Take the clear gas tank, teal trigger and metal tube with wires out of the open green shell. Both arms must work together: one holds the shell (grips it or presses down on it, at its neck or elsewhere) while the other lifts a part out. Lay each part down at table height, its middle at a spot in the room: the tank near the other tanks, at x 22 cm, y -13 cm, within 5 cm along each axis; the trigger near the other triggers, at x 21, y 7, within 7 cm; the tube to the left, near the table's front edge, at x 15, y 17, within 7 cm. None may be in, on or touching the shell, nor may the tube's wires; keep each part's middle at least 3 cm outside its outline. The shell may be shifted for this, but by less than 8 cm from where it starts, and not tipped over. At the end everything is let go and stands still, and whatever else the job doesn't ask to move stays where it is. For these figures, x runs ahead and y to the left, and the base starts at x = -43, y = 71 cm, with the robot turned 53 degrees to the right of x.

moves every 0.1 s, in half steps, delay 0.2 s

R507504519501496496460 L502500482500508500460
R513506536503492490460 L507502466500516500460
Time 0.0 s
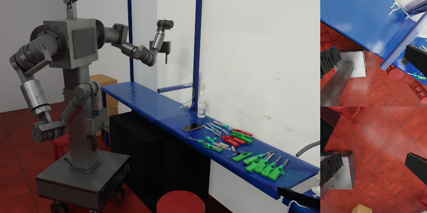C520 R423670579500600499471499404096e368652590 L500617831501600501593499464096e479600781 E500547

R523512566504486482460 L511502441500528500460e449484452
R532516590506480475460 L512502421501538502470e438482444
R534520607508478474460 L512502409499544503487
R536520613507476472472e452526555 L513504406498546501500
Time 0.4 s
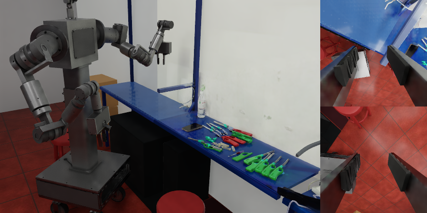C520 R428672592513599503481505402027e364655597 L503617819501600501584500446034e471599775 E500547

R536520614506476470493e443524550 L515504404498546501500
R534522613507476472500 L515504405501546502500
R534522615507476472500 L514508408501546502500
R534522615507476472500 L514514412501544502500
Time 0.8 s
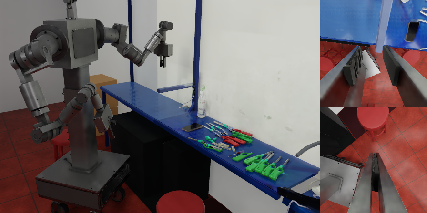C520 R437676616534593512501512401000e354660610 L506617798501600500560499420030e460599768 E500547

R533522616509474471500 L511526411500544500500
R534520615509474471500 L510538407500546500500
R534522613507476472500 L508550410503546501500
R534522613507476472500 L507558413503544501500
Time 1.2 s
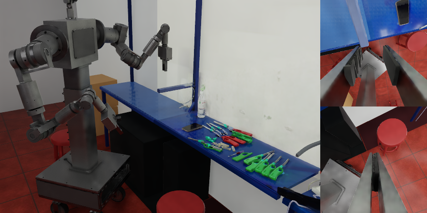C520 R446680641551582525522515404000e341663619 L509623778501600499529499404030e456605770 E500547

R532522614507476472500e463500515 L507564411500544500500
R532522614507476472500 L507564413500544500500
R532522614507476472500 L505564413503544501500
R534520613507476472500 L505564413503544501500
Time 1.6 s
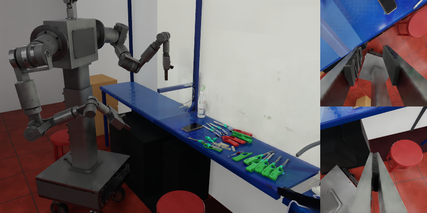C520 R454684665563567539543513410000e334663624 L511636758501600499495499400030e453612772 E500547

R535520611507476472500 L504562416500542500500
R534520609507476472500 L505560420500540500500e513508512
R527518588505482477500 L506548439501532502500e520506514
R521514567502486482500 L504534458500522500500
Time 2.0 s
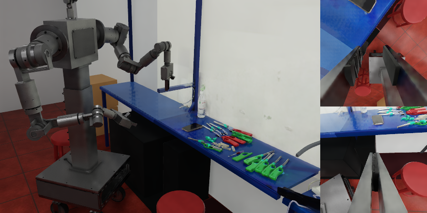C520 R462687690567550555560506420000e334663625 L512649739500600499463499407030e452614773 E500547

R515508548502490489500 L503522471500516500500
R509506531502492493500 L502516480502512499500
R507504519500494494500 L504510486500508500500e519504512
R505502513 L500508489e523506517
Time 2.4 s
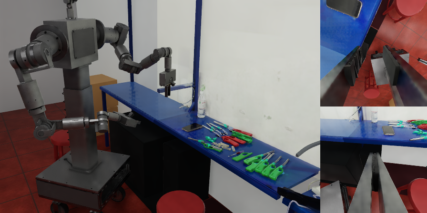C520 R466689701567542561567501426000e339664625 L513655732500600500451500413030e455614774 E500547

R503500508 L504504499
R501500502
hold
hold
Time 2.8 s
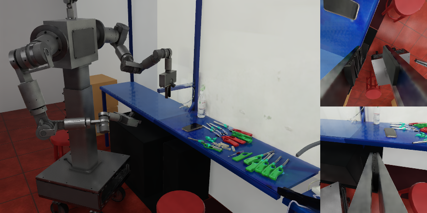C520 R466690702567541562568500426000e340664625 L513655730500600499449499414030e457614776 E500547

hold
L502502499e500500500
L508506499502500499500e504496499
L514510497504498499500e508492499
L521514495504494499500e512488498
L530518494505492496500e516482498
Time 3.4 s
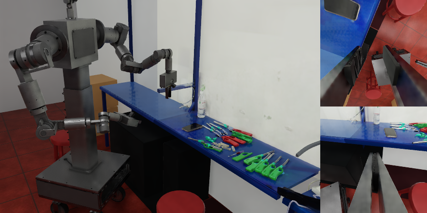C520 R466690702567541562568500426000e340664625 L515657730500600501450501413030e459613776 E500547

L536520494505492496500e520478497
L538524495506492498500e525474498
L540528494508492497500e527470497
L541530496507492495500e527468497
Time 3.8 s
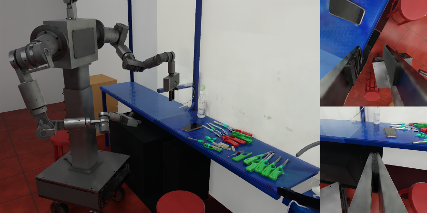C520 R466690702567541562568500426000e340664625 L522661729502600505456505411030e462609775 E500547

L539532497507492495500e527466499
L537536497507492495500e530460500
L535536498507492495500e532458499
L532536499505494496500e532454499
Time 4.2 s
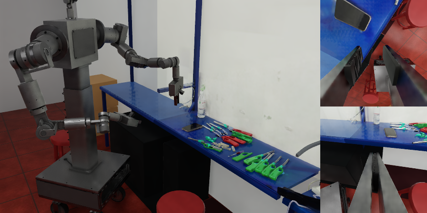C520 R466690702567541562568500426000e340664624 L531669728506599510462512408030e469601775 E500547

L523536500503496497500e530456502
L515536499503498497500e529452503
L509534501e529448503
L499532498501502497500e529450505
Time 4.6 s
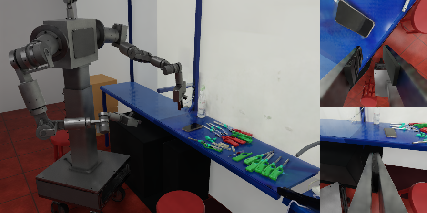C520 R466690702567541562568500426000e340664625 L536678727508599513465515408030e475591775 E500547

L494530502e531452508
L480528498500504500500e534448513
Re501494496 L468526494496506501500e527448512
Re500488494 L464520500494506502500e521446512
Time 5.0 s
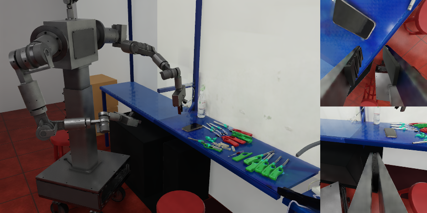C520 R466690702567541562568500426000e340664625 L534685727510599514464516408030e480579776 E500547

R500494500 L456514501495506504500e519442510
L452510502495508504500e516450509
L447508500493508505500e515450512
L444504503493508505500e515454512
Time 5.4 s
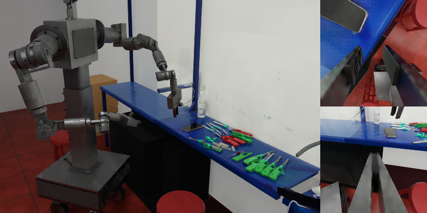C520 R466690702567541562568500426000e341664624 L526689727509599510460512409030e485570778 E500547

L443502505494508506500e512456511
L443498507494508506500e510460509
L445496507496508506500e508464510
L450494507496506506500e505470509
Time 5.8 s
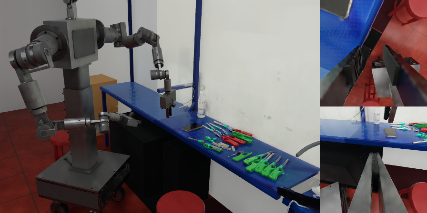C520 R466690703567541562568500426000e341664624 L512690728504600504454505412030e488559781 E500547

L457494505495506504500e505472509
L466494506497506503500e505478507
L474496505e502484506
L486498503499502503500e501490502
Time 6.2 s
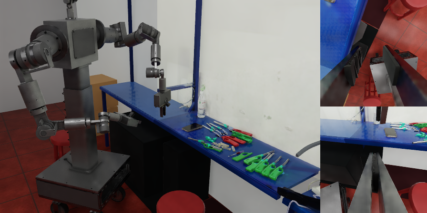C520 R466690702567541562568500426000e341664624 L503689729501600501449501414030e489554782 E500547

L494498500e501494502
hold
hold
hold
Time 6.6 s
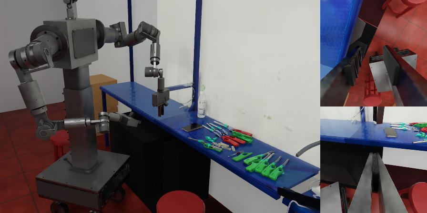C520 R466690702567541562568500426000e341664624 L501689730500600500449500414030e489553783 E500547

hold
R500514500e499514496 L499514498e500512500
R500528500e499528496 L500528500e500526500
R500524500e499524498 L500524500e500522500
R500510500e497512499 L500512500e500510500
R500504500e498506501 L498506501e500504500
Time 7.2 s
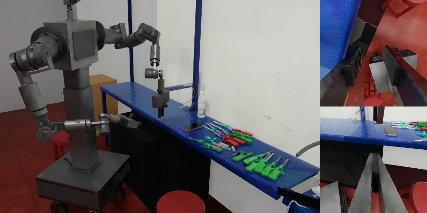C520 R466693703567541562568500426000e341666624 L501692730500600500449500414030e489556783 E500547

R500506500e498508501 L498506501e500504500
R500506500e497510499 L500504500e500504500
R500506500e497512499 L500504500e501504502
R500506500e497510499 L500506500e500506500
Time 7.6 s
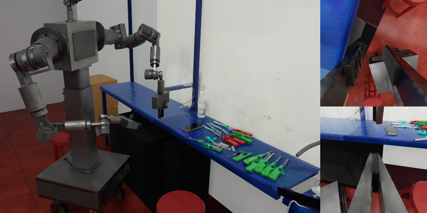C520 R466694703567541562568500426000e341667624 L501693730500600500449500414030e489557783 E500547

R500504500e497508499 L500506500e500504500
R500506500e498510501 L500506500e500506500
R500506500e498512501 L500506500e500506500
R500506500e497508499 L500508500e500506500
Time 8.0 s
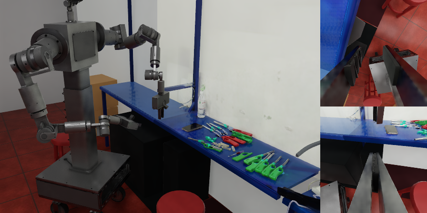C520 R466695702567541562568500426000e341668624 L501694730500600500449500414030e489558783 E500547

R500506500e497506499 L500506500e500504500
R500506500e497508499 L500506500e500504500
R500506500e497510499 L500506500e500504500
R500506500e498512501 L500506500e501504502
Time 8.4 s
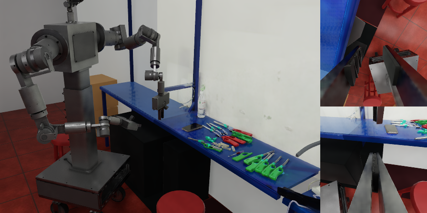C520 R467696702567541562568500426000e341670624 L501695730500600500449500414030e489559783 E500547

R500506500e497510499 L500506500e501506502
R500504500e497508499 L498506501e500504500
R500506500e497510499 L500506500e500504500
R500506500e498512501 L500506500e500504500
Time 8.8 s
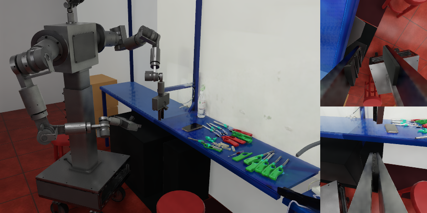C520 R466697703567541562568500426000e341671624 L501696730500600500449500414030e489560783 E500547

R500504500e497506499 L500504500e500504500
Re497502499 Le501500502
Re497502499 Le500500500
Re497502499 Le500500500
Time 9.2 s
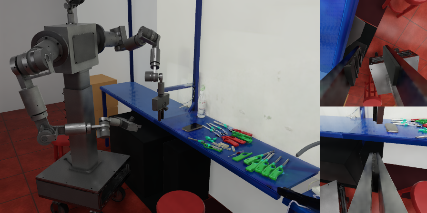C520 R466698703567541562568500426000e341672624 L501697730500600500449500414030e489561782 E500547

Re498502501 Le500500500
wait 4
B505500498
B510500497
B515500496
B519500495
B521501495
B521501494
B522501494
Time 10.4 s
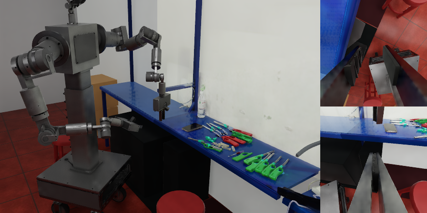C520 R469698701567541561567500426000e343672623 L504697728500600500448500414030e492561781 E500547

B522501494
B522501494
B522501494
B522501494
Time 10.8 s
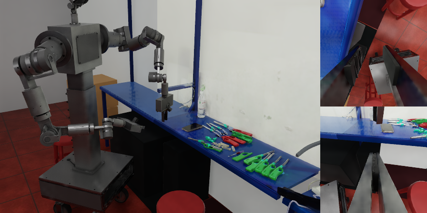C520 R473698698568541561567500425000e346672621 L508697725500600500448500415030e496561778 E500547

B522501494
B522501494
B522501494
B522501494
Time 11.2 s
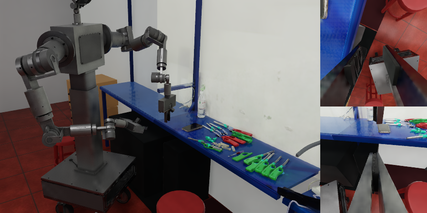C520 R478698695569541560566500425000e350672620 L513697722500600500447500415030e502561775 E500547

B522501494
B522501494
B522501494
B522501494
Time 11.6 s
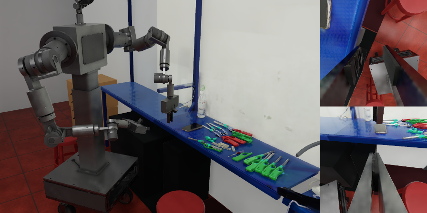C520 R482698692569541559565500424000e354672618 L518697718500600500446500416030e507561772 E500547

B522501494
B522501494
B522501494
B522501494
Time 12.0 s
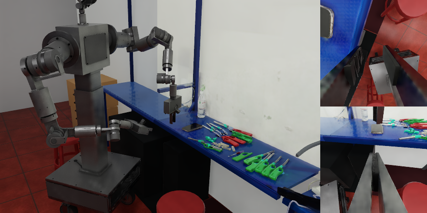C520 R487698690570541559564500423000e357672617 L522697715500600500445500417030e512561769 E500547

B522501494
B522501494
B522501494
B521501494
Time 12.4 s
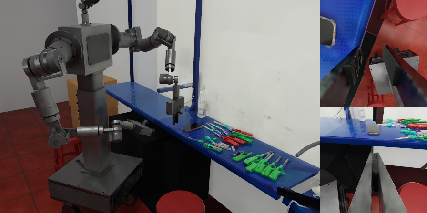C520 R490698687570541558564500423000e361672615 L526697713500600500444500417030e517561766 E500547

B521500494
B522500494
B522500494
B522500494
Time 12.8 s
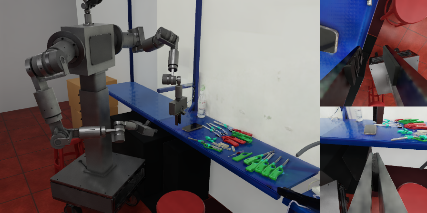C520 R495698684571541557563500422000e364672614 L531697709500600500443500418030e522561763 E500547

B522500494
B522500494
B522500494
B522500494
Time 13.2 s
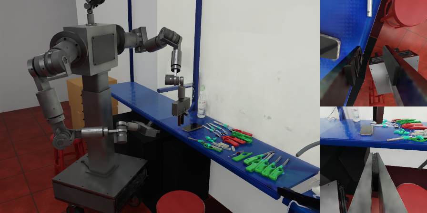C520 R499698682571541557562500422000e368672612 L535697706500600500443500418030e527561760 E500547

B522499494
B522499495
B522499495
B522500494
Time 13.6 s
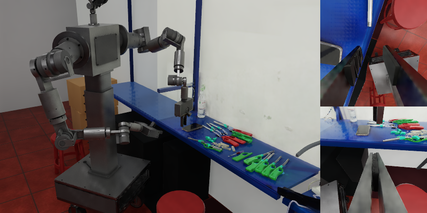C520 R503698679572541556561500421000e371672611 L540697703500600500442500419030e532561757 E500547

B522500494
B522500494
B522500494
B522499494
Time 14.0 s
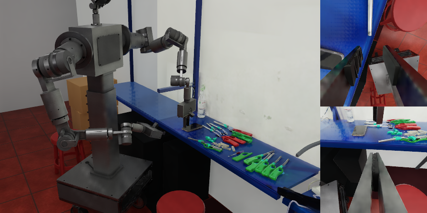C520 R508698676573541555560500420000e375672609 L545697699500600500441500419030e537561753 E500547

B522499494
B522499494
B522499494
B522500494
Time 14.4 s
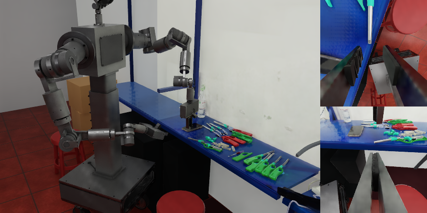C520 R512698672573541554560500420000e378672607 L549697696500600500440500420030e542561750 E500547

B522500494
B522500494
B522500494
B522499494
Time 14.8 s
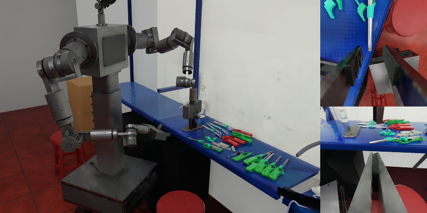C520 R515698670574541554559500419000e381672606 L553697693500600500439500420030e546561747 E500547

B522499494
B522499494
B522500494
B522500494
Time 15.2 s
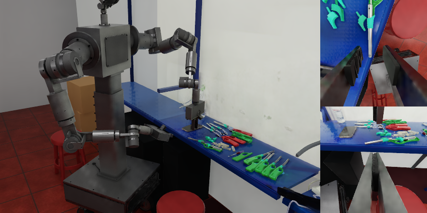C520 R520698666574541553558500419000e385672604 L557697689500600500439500421030e552561743 E500547

B522500494
B522500494
B523500494
B523499494
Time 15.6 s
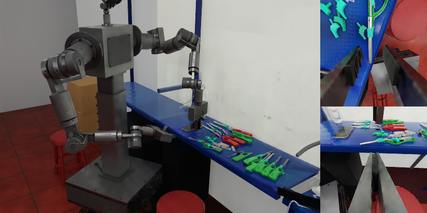C520 R523698663575541552557500418000e388672602 L561697686500600500438500422030e556561740 E500547

B523499494
B522499494
B522500494
B522500494
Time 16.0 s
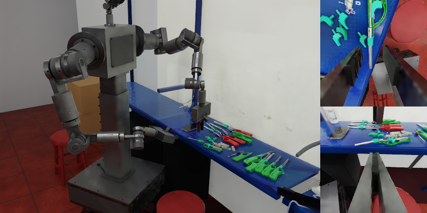C520 R528698660575541551556500417000e392672600 L566697682500600500437500422030e561561736 E500547

B522500494
B522500494
B522500494
B522500494
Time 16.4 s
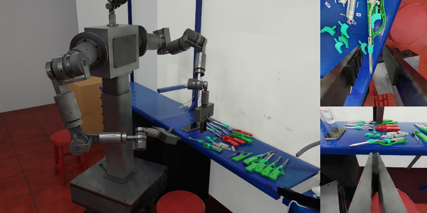C520 R532698656576541551556500417000e395672598 L570697678500600500436500423030e566561732 E500547

B522499494
B522499494
B522499494
B522500494
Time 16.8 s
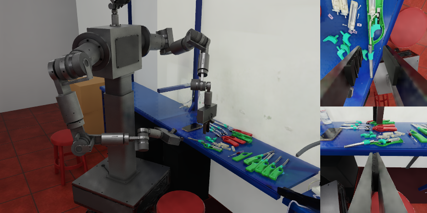C520 R536698653576541550555500416000e399672596 L574697674500600500436500424030e571561729 E500547

B522500494
B522500494
B522500494
B522500494
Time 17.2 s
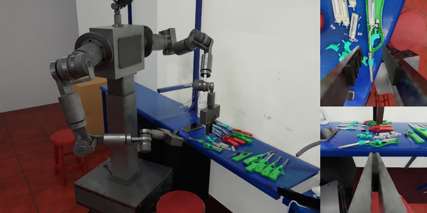C520 R539698650577541549554500416000e402672594 L578697671500600500435500424030e575561725 E500547

B522500494
B518499496
B513499497
B508499498
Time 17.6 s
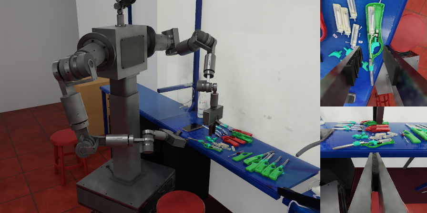C520 R543698647577541549553500415000e405672592 L582697668500600500434500425030e579561722 E500547

hold
hold
hold
hold
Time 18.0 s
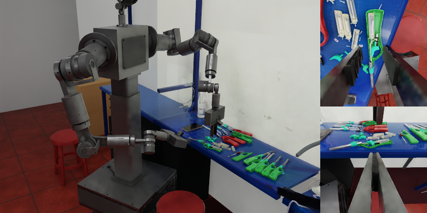C520 R544698646577541548553500415000e407671592 L583697666500600500434500425030e581560720 E500547

hold
R512506514 L491504508
R525510527502502499500 L480510516
R548516551 L467514531500498500500
R563524570500502500500 L459518540e495486499
R574524580500504500500 L456520544e495490499
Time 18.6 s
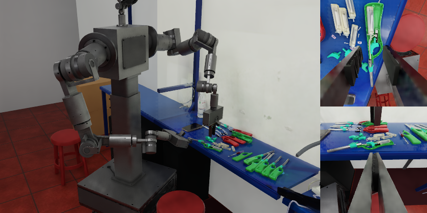C520 R550701651578541548552500415000e412670596 L579699669500600500434500425030e579559719 E500547

R577526585502504499500 L453520543500498500500
R564526567 L466514534
R550528547 L476510523e500500500
R537526527 L482508517e514506508
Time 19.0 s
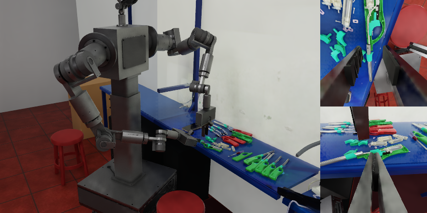C520 R565707667579540546550501413000e427667605 L570703678500600500435500424030e577556718 E500547

R525518515 L485508514
R514514508 L489506509
R508510507 L492504507
R504504502 L498502504e519508510
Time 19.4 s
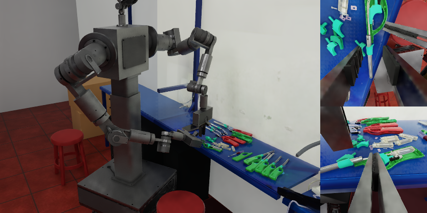C520 R571711671579540546550501413000e437664605 L567704680500600500435500424030e578557718 E500547

Le521510513
hold
hold
hold
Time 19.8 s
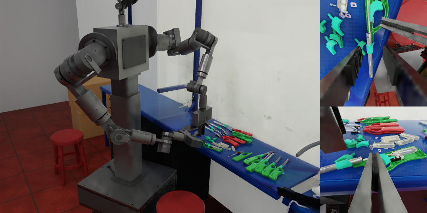C520 R571711671579540546550500413000e438663605 L567704681500600500435500424030e579557719 E500547

R500504500
R500506500
R501506502
R501504502
R500504500
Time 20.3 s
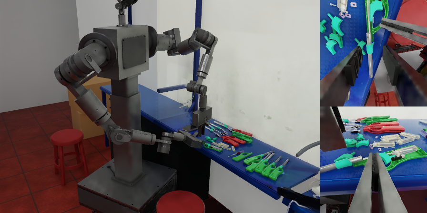C520 R571712671579540546550501413000e438663604 L567704681500600500435500424030e579557719 E500547

R500506500
R500506500
R500504500
R502504499
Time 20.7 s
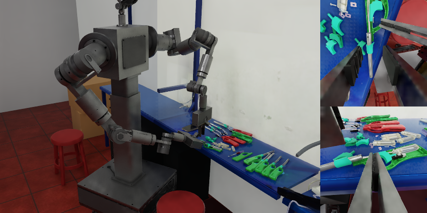C520 R571713671579540546550501413000e439663604 L567704681500600500435500424030e579557719 E500547

R502506499
R500504500
R500504500
R500506500
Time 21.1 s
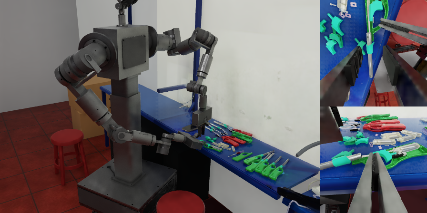C520 R571714671579540546550501413000e440663603 L567704681500600500435500424030e579557719 E500547

R500504500
R500504500
R500506500
R500504500
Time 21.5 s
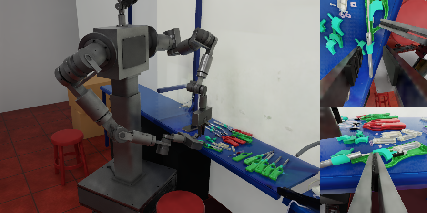C520 R571715671579540546550501413000e440663603 L567704681500600500435500424030e579557719 E500547

R501504502
R501504502
R500500500
R500500500
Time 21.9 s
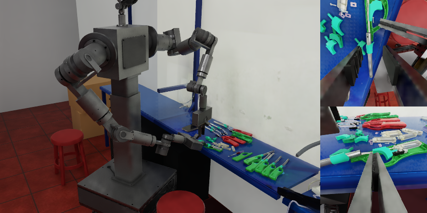C520 R571715671579540546550501413000e440663603 L567704681500600500435500424030e579557719 E500547

hold
hold
hold
hold
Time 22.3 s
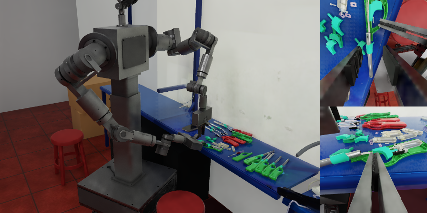C520 R571715671579540546550501413000e441663603 L567704681500600500435500424030e579558719 E500547

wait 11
L490508510503498505494
L481516523508498509494
L468526537515500517495
L458534547518500522500e554572533
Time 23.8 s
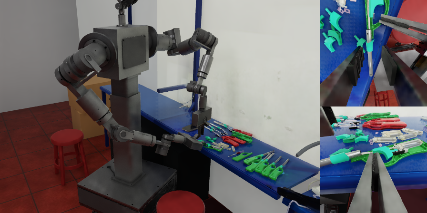C520 R571716671579540546550501413000e441663603 L565706683497600503436500423025e582561721 E500547

L468538533512500516500e537568525
L482542517505500509500
L492534507
R500502500 L499526503
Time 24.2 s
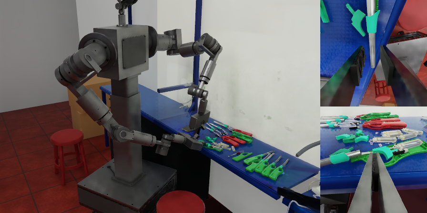C520 R571716671579540546550501413000e441663603 L558713690485598512435500424022e588572724 E500547

L500518500
L498512501
L500506500500500500494
L500502500500500500494
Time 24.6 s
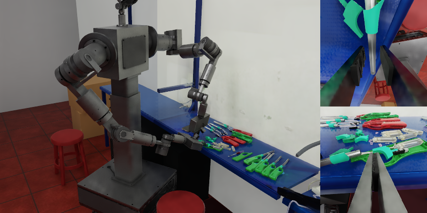C520 R571716671579540546550501413000e441663603 L558717691485598512436500424022e588576724 E500547

L500502500500500500490
L500502500500500500491
L500500500500500500494
L500500500500500500495
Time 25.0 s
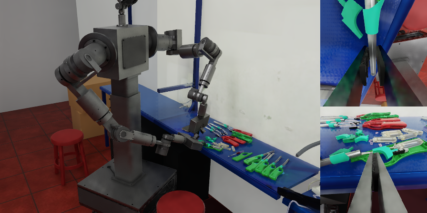C520 R571716671579540546550501413000e441663603 L558718691485598512436500423010e588577724 E500547

L500502500500500500495
L500500500500500500504
hold
hold
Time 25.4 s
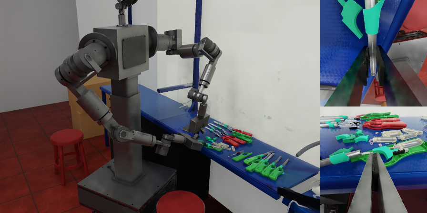C520 R571716671579540546550501413000e441663603 L558718691485598512436500423010e588577724 E500547

hold
L500482500
L500462500
L500454512502488499500
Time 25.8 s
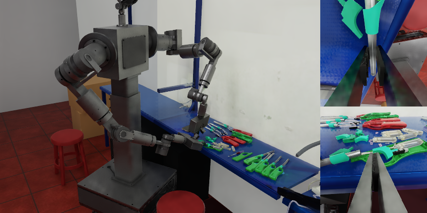C520 R571716671579540546550501413000e441663603 L558716691485598512436500423010e588574725 E500547

L495452524504476500500
L493472536505462501500
L489494545507450500500
L490502550509448499500
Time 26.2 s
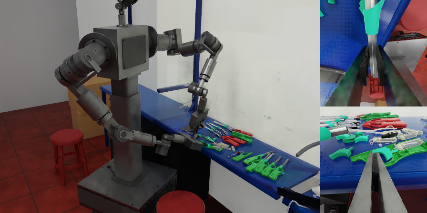C520 R571716671579540546550501413000e441663603 L557708695482598512451501413010e589566726 E500547

L490502550507448500500
L490504550507448500500
L490506550509448499500
L491520540506460499500
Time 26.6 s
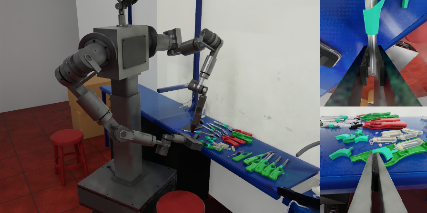C520 R571716671579540546550501413000e441663603 L554709706477597509490507401010e588561725 E500547

L495532531503474498500
L497534518503488501500e497528495
L499532505e509534504
L498522501
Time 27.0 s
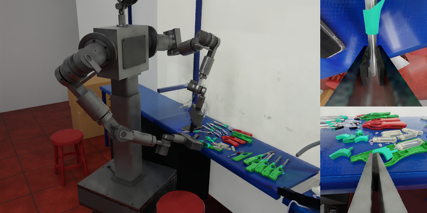C520 R572716671579540546550501413000e441663603 L553714712476597507511510401010e584561723 E500547

L499516503
L500508500
hold
hold
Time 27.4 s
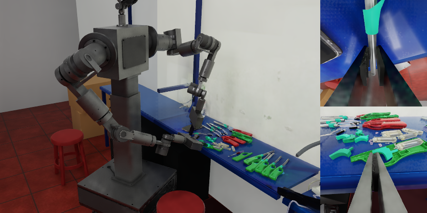C520 R572716671579540546550501413000e441663603 L552717713476597507512510401010e585565723 E500547

hold
L500500500500500500514
L500500500500500500511
hold
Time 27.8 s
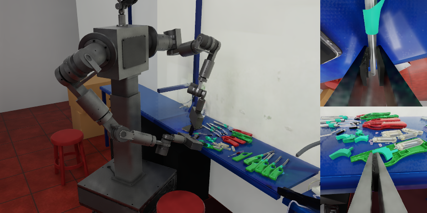C520 R572716671579540546550501413000e441663603 L552717713476597507512510401017e585565723 E500547

hold
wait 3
L500482500
L500462500
L520454475499512494500
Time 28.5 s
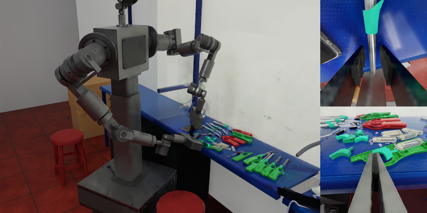C520 R571716671579540546550501413000e441663603 L552717713476597507511510401021e585564723 E500547

L536454451498524489500
L552470423499536487500
L566488406500544484500
L566496403497546483500
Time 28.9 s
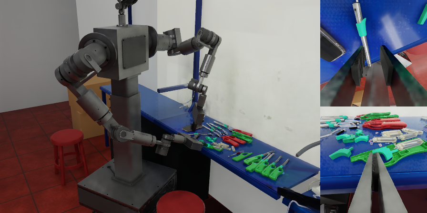C520 R572716671579540546550501413000e441663603 L558708706483598510498510401021e586558724 E500547

L568496405497546483500
L568496405500546484500e487548486
L566496403500546484500e486554485
L565496404499546482500
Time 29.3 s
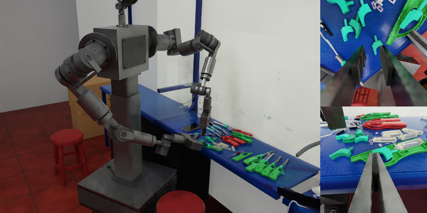C520 R572716671579540546550501413000e441663603 L576706682502599513461513409021e583566721 E500547

L564498407499546482500
L548514431498530489500
L530530452500516496500e487576498
L518532471501506497500e493570504
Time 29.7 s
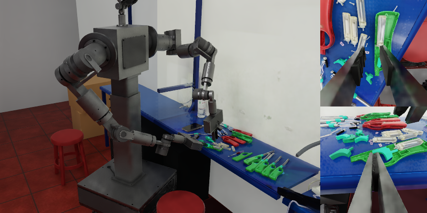C520 R572716671579540546550501413000e441663603 L589706664517598509437518425021e578577717 E500547

L505530485
L502520492
L501514495
L501508497
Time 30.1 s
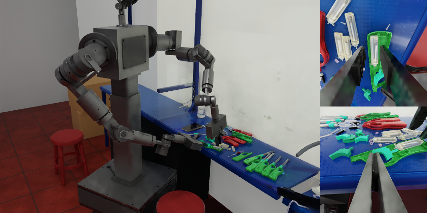C520 R572716671579540546550501413000e441663603 L591711659518598509435519426020e576588717 E500547

Le506510506
Le507508505
hold
hold
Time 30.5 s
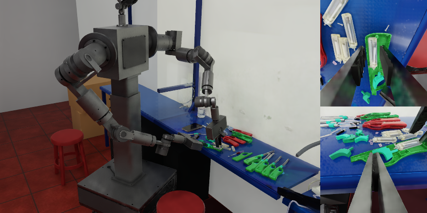C520 R572716671579540546550501413000e441663603 L592712659518598509435519427020e576590717 E500547

hold
L500502500
L501504502
L501504502
L501506502
L501506502e507520508
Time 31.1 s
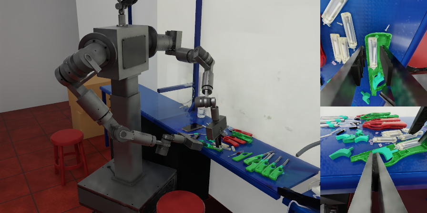C520 R572716671579540546550501413000e441663603 L592713659518598509435519427020e576591718 E500547

L501506502500498500500e508522509
L498506501
L500504500
L501504502
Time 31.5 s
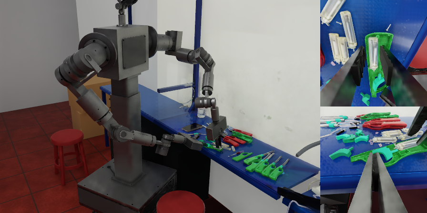C520 R572716671579540546550501413000e441663603 L592713659518598509435519426020e577593719 E500547

L501506502
L501506502
L500506500500498500500e501520506
L500504500e502522508
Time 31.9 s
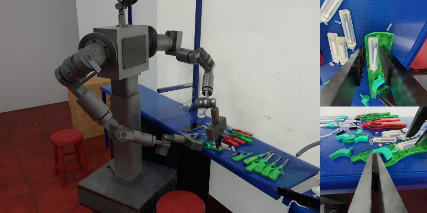C520 R572716671579540546550501413000e441663603 L592714659518598509436519426020e577595719 E500547

L498506501
L500504500
L500504500
L500506500
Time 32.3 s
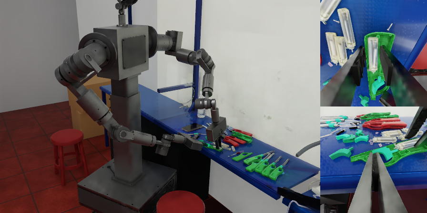C520 R572716671579540546550501413000e441663603 L592715659518598509436519425020e578597720 E500547

L500506500
hold
L501504502e501516506
L500506500e501520506
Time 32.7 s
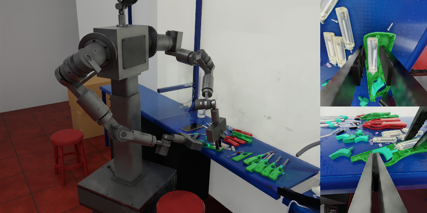C520 R572716671579540546550501413000e441663603 L592716659518598509436518425020e578598720 E500547

L498506501
L500504500
L500504500
L500504500
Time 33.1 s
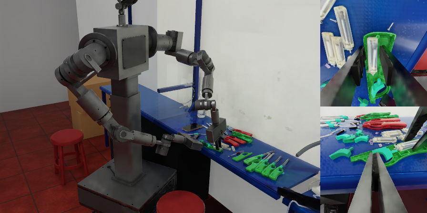C520 R572716671579540546550501413000e441663603 L592717659518598509436519425020e578600721 E500547

L500506500
L500506500
R500500500 L500500500
L500500500
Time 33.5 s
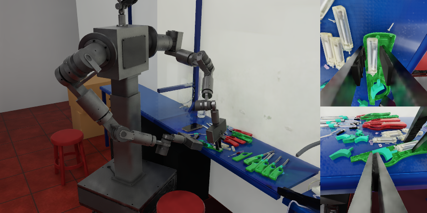C520 R572715671579540546550501413000e441663603 L592717659518598509436519425020e577601721 E500547

hold
L498500501
L498498501
hold
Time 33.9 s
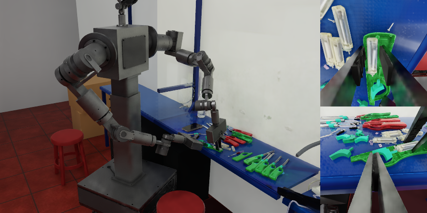C520 R572715671579540546550500413000e441663603 L592717659518598509436519425020e577601721 E500547

hold
hold
L500500500500500500495
L500500500500500500495
L500500500500500500491
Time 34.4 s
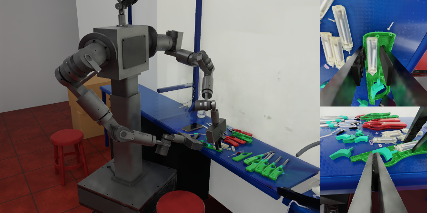C520 R572715671579540546550501413000e441663603 L592717659518598509436519425018e577600721 E500547

L500500500500500500492
L500500500500500500494
L500500500500500500495
L500500500500500500495
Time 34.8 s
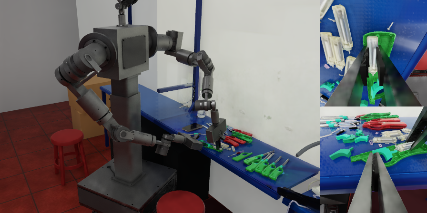C520 R572715671579540546550501413000e441663603 L592717659518598509436519425006e578600721 E500547

L500500500500500500495
L500500500500500500494
L500502500500500500495
L500502500500500500505
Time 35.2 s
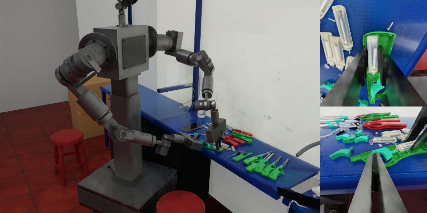C520 R572715671579540546550501413000e441663603 L592717659518598509436519425013e578600721 E500547

hold
hold
hold
hold
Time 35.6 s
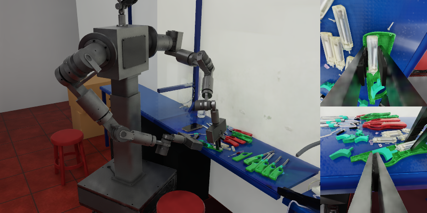C520 R572715671579540546550501413000e441663603 L592717659518598509436519425013e578599721 E500547

L500480500
L500460500
L508448493496490500500
L513446490494480501500
L520468486489466502500
L523490484486456504500
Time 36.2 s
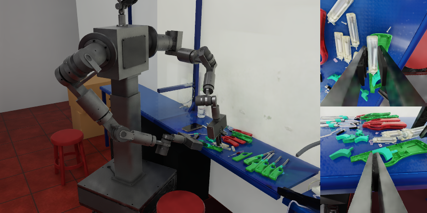C520 R572715671579540546550501413000e441663603 L593709659517598508440517422013e582594722 E500547

L524500486486454504500
L525502483488452503500
L525502483486452504500
L525504483485454502500
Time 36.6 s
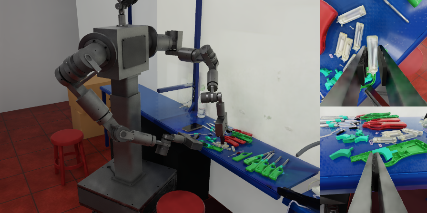C520 R572715671579540546550501413000e441663603 L598706655513599504469508405013e585592724 E500547

L527502482486454504500
L525502483486452504500
L523506484486452504500
L521510485486454504500
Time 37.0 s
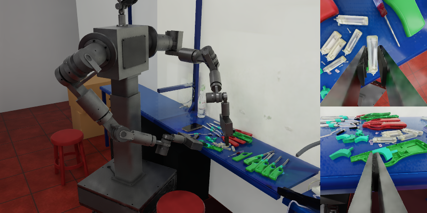C520 R572715671579540546550501413000e441663603 L604706651511599496509495401013e586595726 E500547

R500502500 L517528490491468501500
L512544493496484500505
L503544498498494501500
L500534500500500500505
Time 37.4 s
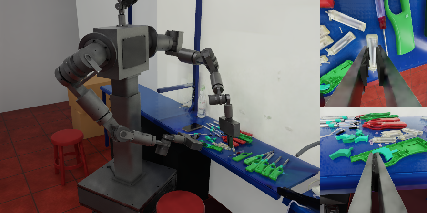C520 R572716671579540546550501413000e441663603 L608712648511599491533488407008e585600726 E500547

L498524501
L498516501500500500505
L500508500
L498504501500500500505
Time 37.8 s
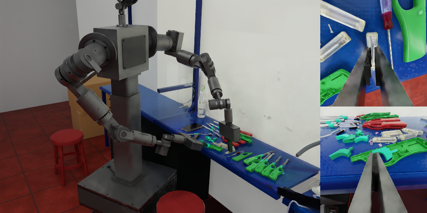C520 R572716671579540546550501413000e441663603 L608717648511599491533488407007e581606725 E500547

L500500500500500500496 B500500500
L500500500
L504492500
L500494500
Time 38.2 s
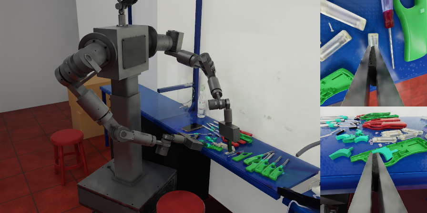C520 R572716671579540546550501413000e441663603 L608716648511599491533488406000e581605726 E500547

L502496499e503496501
L500500500500500500505
hold
hold
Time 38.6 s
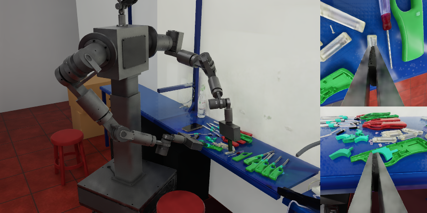C520 R572716671579540546550501413000e441663603 L608715648511599491533488406000e583603726 E500547

L500480500500500500522
L500460500500500500522
L491454508501514497507
L479458515502528496500
L471474522503542494500
L463490524504552491500
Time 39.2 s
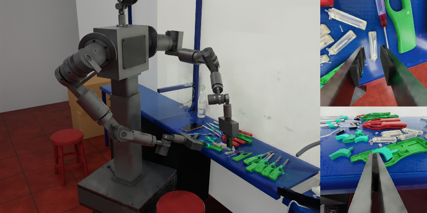C520 R572716671579540546550501413000e441663603 L605707650512599491523488403022e589595728 E500547

L459498529505554493500
L459498529505554493500
L461498528505554493500
L458498527505554493500
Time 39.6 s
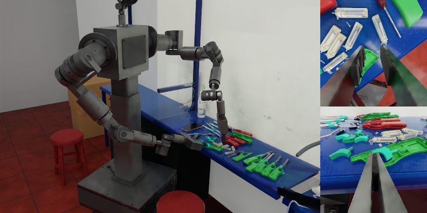C520 R572716671579540546550501413000e441663603 L596706656513598489482491402022e594587731 E500547

L458500527505552493500
L460500526505554493500
L463508524503546494500e497480495
L467518524503540494500e493488492
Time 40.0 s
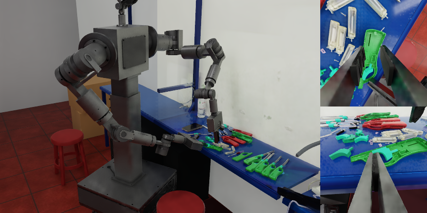C520 R572716671579540546550501413000e441663603 L588706661514598487448496415022e596582732 E500547

L480524517502522496500
L487526510
L491520505
L495516503
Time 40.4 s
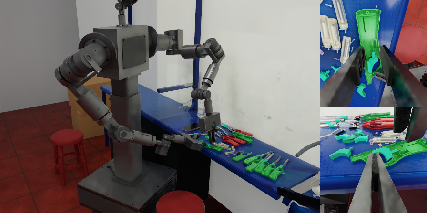C520 R572716671579540546550501413000e441663603 L582710665514598485430499428022e595581731 E500547

L498508501
hold
hold
hold
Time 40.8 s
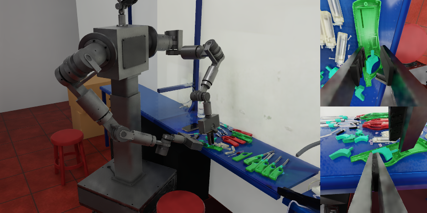C520 R572716671579540546550501413000e441663603 L581712665514598485430499429022e594583731 E500547

L500502500500500500495
L500504500500500500495
L500506500502502499493
L502506499502502499494
L502506499
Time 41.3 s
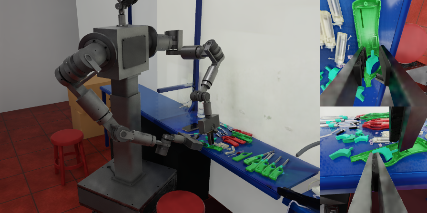C520 R572716671579540546550501413000e441663603 L581712665514598486430500429016e594583731 E500547

L501506502
L500506500
hold
R500500500 L500504500
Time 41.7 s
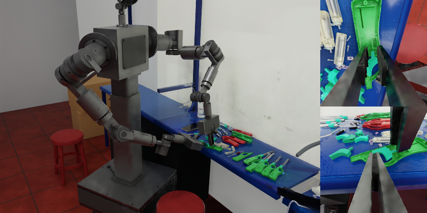C520 R572716671579540546550501413000e441663603 L581713665514598486430500429013e594584730 E500547

L501504502
L500506500
L500506500500502500500
L500506500
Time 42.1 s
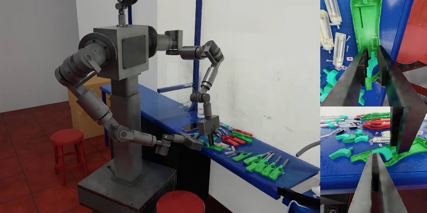C520 R572716671579540546550501413000e441663603 L582714665514598486430500429013e594585730 E500547

L500504500
L500504500
L500506500
L500506500
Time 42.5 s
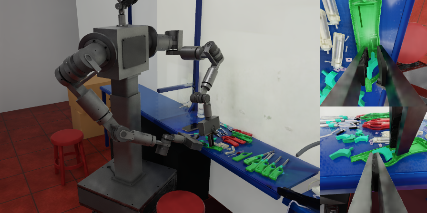C520 R572716671579540546550501413000e441663603 L582715665514598486429500429013e593586730 E500547

hold
L500504500
L500506500
L501504502
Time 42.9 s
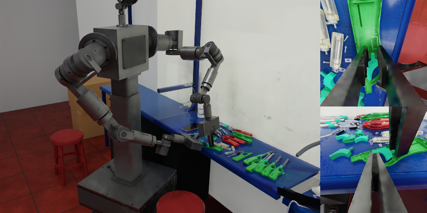C520 R572716671579540546550501413000e441663603 L581716665514598486429500429013e593586730 E500547

L500504500
L500506500
L500504500
L500504500
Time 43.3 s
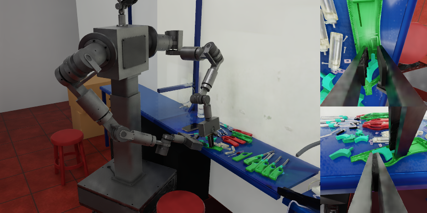C520 R572716671579540546550501413000e441663603 L582717665514598486429500429013e593587730 E500547

L500506500
L500500500
L500500500
L500500500
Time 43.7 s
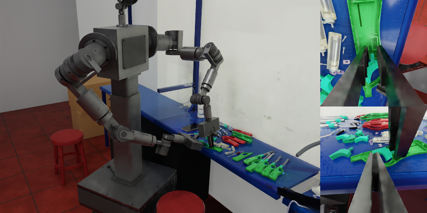C520 R572715671579540546550501413000e441663603 L582717665514598486429500429012e593588730 E500547

L500498500
hold
hold
hold
hold
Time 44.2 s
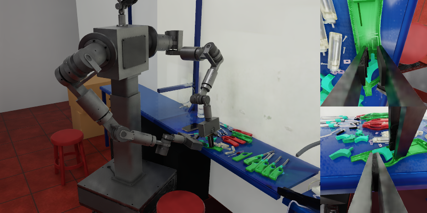C520 R572716671579540546550501413000e441663603 L582717665514598486429500429012e593587730 E500547

L500500500500500500495
L500500500500500500495
L500500500500500500495
L500500500500500500495
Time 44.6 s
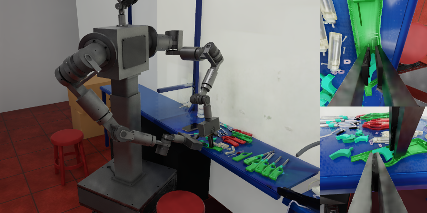C520 R572716671579540546550501413000e441663603 L582717665514598486429500430006e593587730 E500547

hold
R500502500
hold
L500500500500500500505
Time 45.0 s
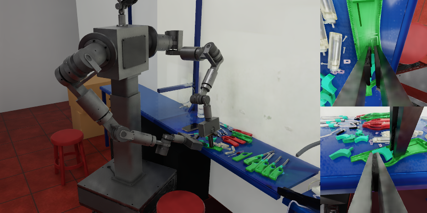C520 R572716671579540546550501413000e441663603 L582717665514598486429500430004e593587730 E500547

hold
L500502500
L500502500
L502482503
L505462504
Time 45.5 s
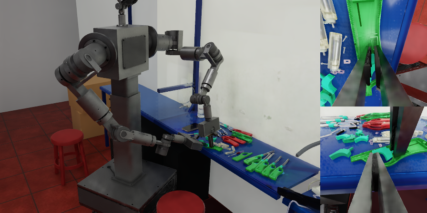C520 R572716671579540546550501413000e441663603 L582717665514598486429500429005e593586730 E500547

L502450527503492498500
L496446553508482498500
L480468581512470497500
L465494603518460494500
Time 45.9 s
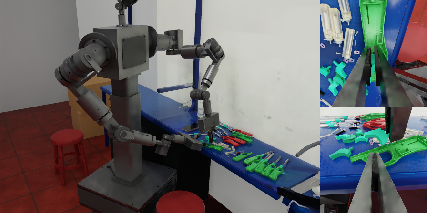C520 R572716671579540546550501413000e441663603 L581708671516598490434503425005e595580731 E500547

L461506608519458493500
L460506606518458494500
L471526570512474497500
L485546534506490499500
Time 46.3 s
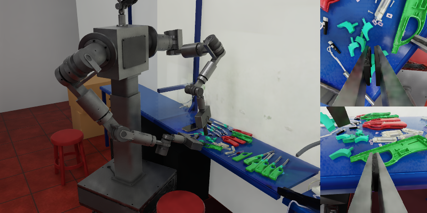C520 R572716671579540546550501413000e441663603 L574707695520597510462517409005e595577731 E500547

L495544515
L498534504
L498522501
L499514503
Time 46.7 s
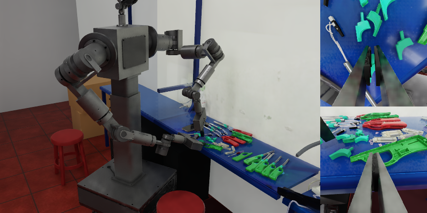C520 R572716671579540546550501413000e441663603 L572715699520597513466519408005e594582730 E500547

L500508500
R500500500
hold
hold
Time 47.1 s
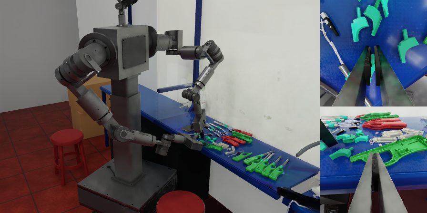C520 R572716671579540546550500413000e441663603 L572717699520597513466520408005e593584730 E500547

L500500500500500500514
L500500500500500500512
hold
hold
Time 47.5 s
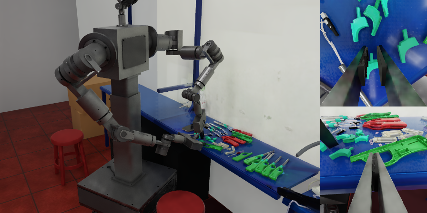C520 R572716671579540546550500413000e441663603 L572717699520597513466520408017e593584730 E500547

hold
hold
R496484498 L500488500
R494466494 L500474500
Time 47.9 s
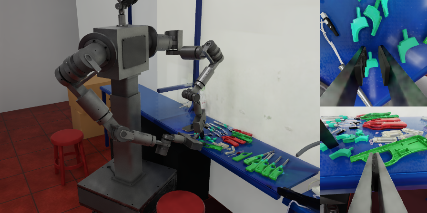C520 R572716671579540546550500413000e439663604 L572717699520597513466520408017e593583730 E500547

R469462474500502500540 L500454493500500500533
R441460462500502500540 L499438487500498500533
R424470452501502502530 L496438472500500500511
R415478450503502501510 L491444461
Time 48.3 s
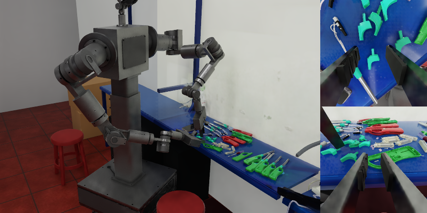C520 R565707668579540546550500414040e429666604 L572708698520597514467520408050e593578729 E500547

R430484460 L492458466
R448488470 L495470475
R465492479 L495480484
R476496486 L497486488
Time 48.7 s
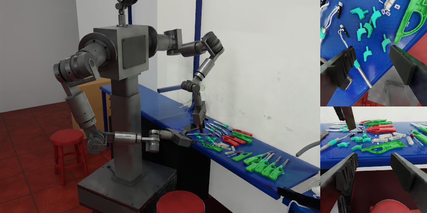C520 R550703659579540546550501413049e412670602 L570699691520597514466520408050e592571727 E500547

R485496490 L498490489
R489498493 L498492492
R495500496 L498496497
hold
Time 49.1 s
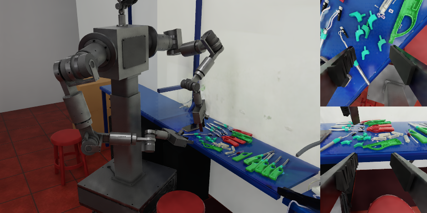C520 R546702657579540546550501413049e407671601 L569696689520597514466520408050e591569727 E500547

hold
hold
hold
hold
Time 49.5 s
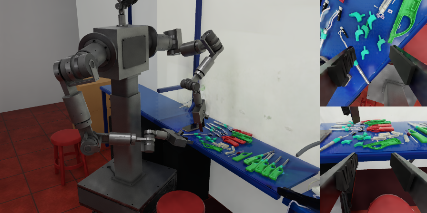C520 R546702657579540546550501413049e407671601 L569696689520597514466520408050e591569726 E500547

hold
hold
hold
hold
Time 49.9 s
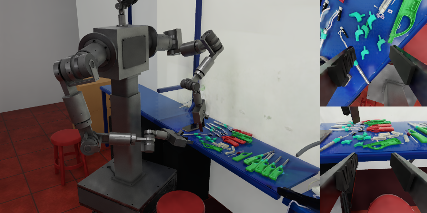C520 R546702657579540546550501413049e407671601 L569696689520597514466520408050e591569726 E500547

hold
hold
hold
hold
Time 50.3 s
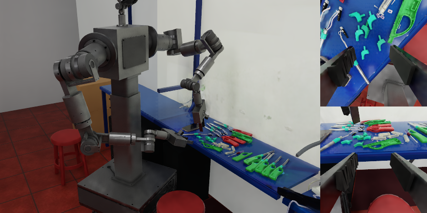C520 R546702657579540546550501413049e407671601 L569696689520597514466520408050e591569726 E500547

done
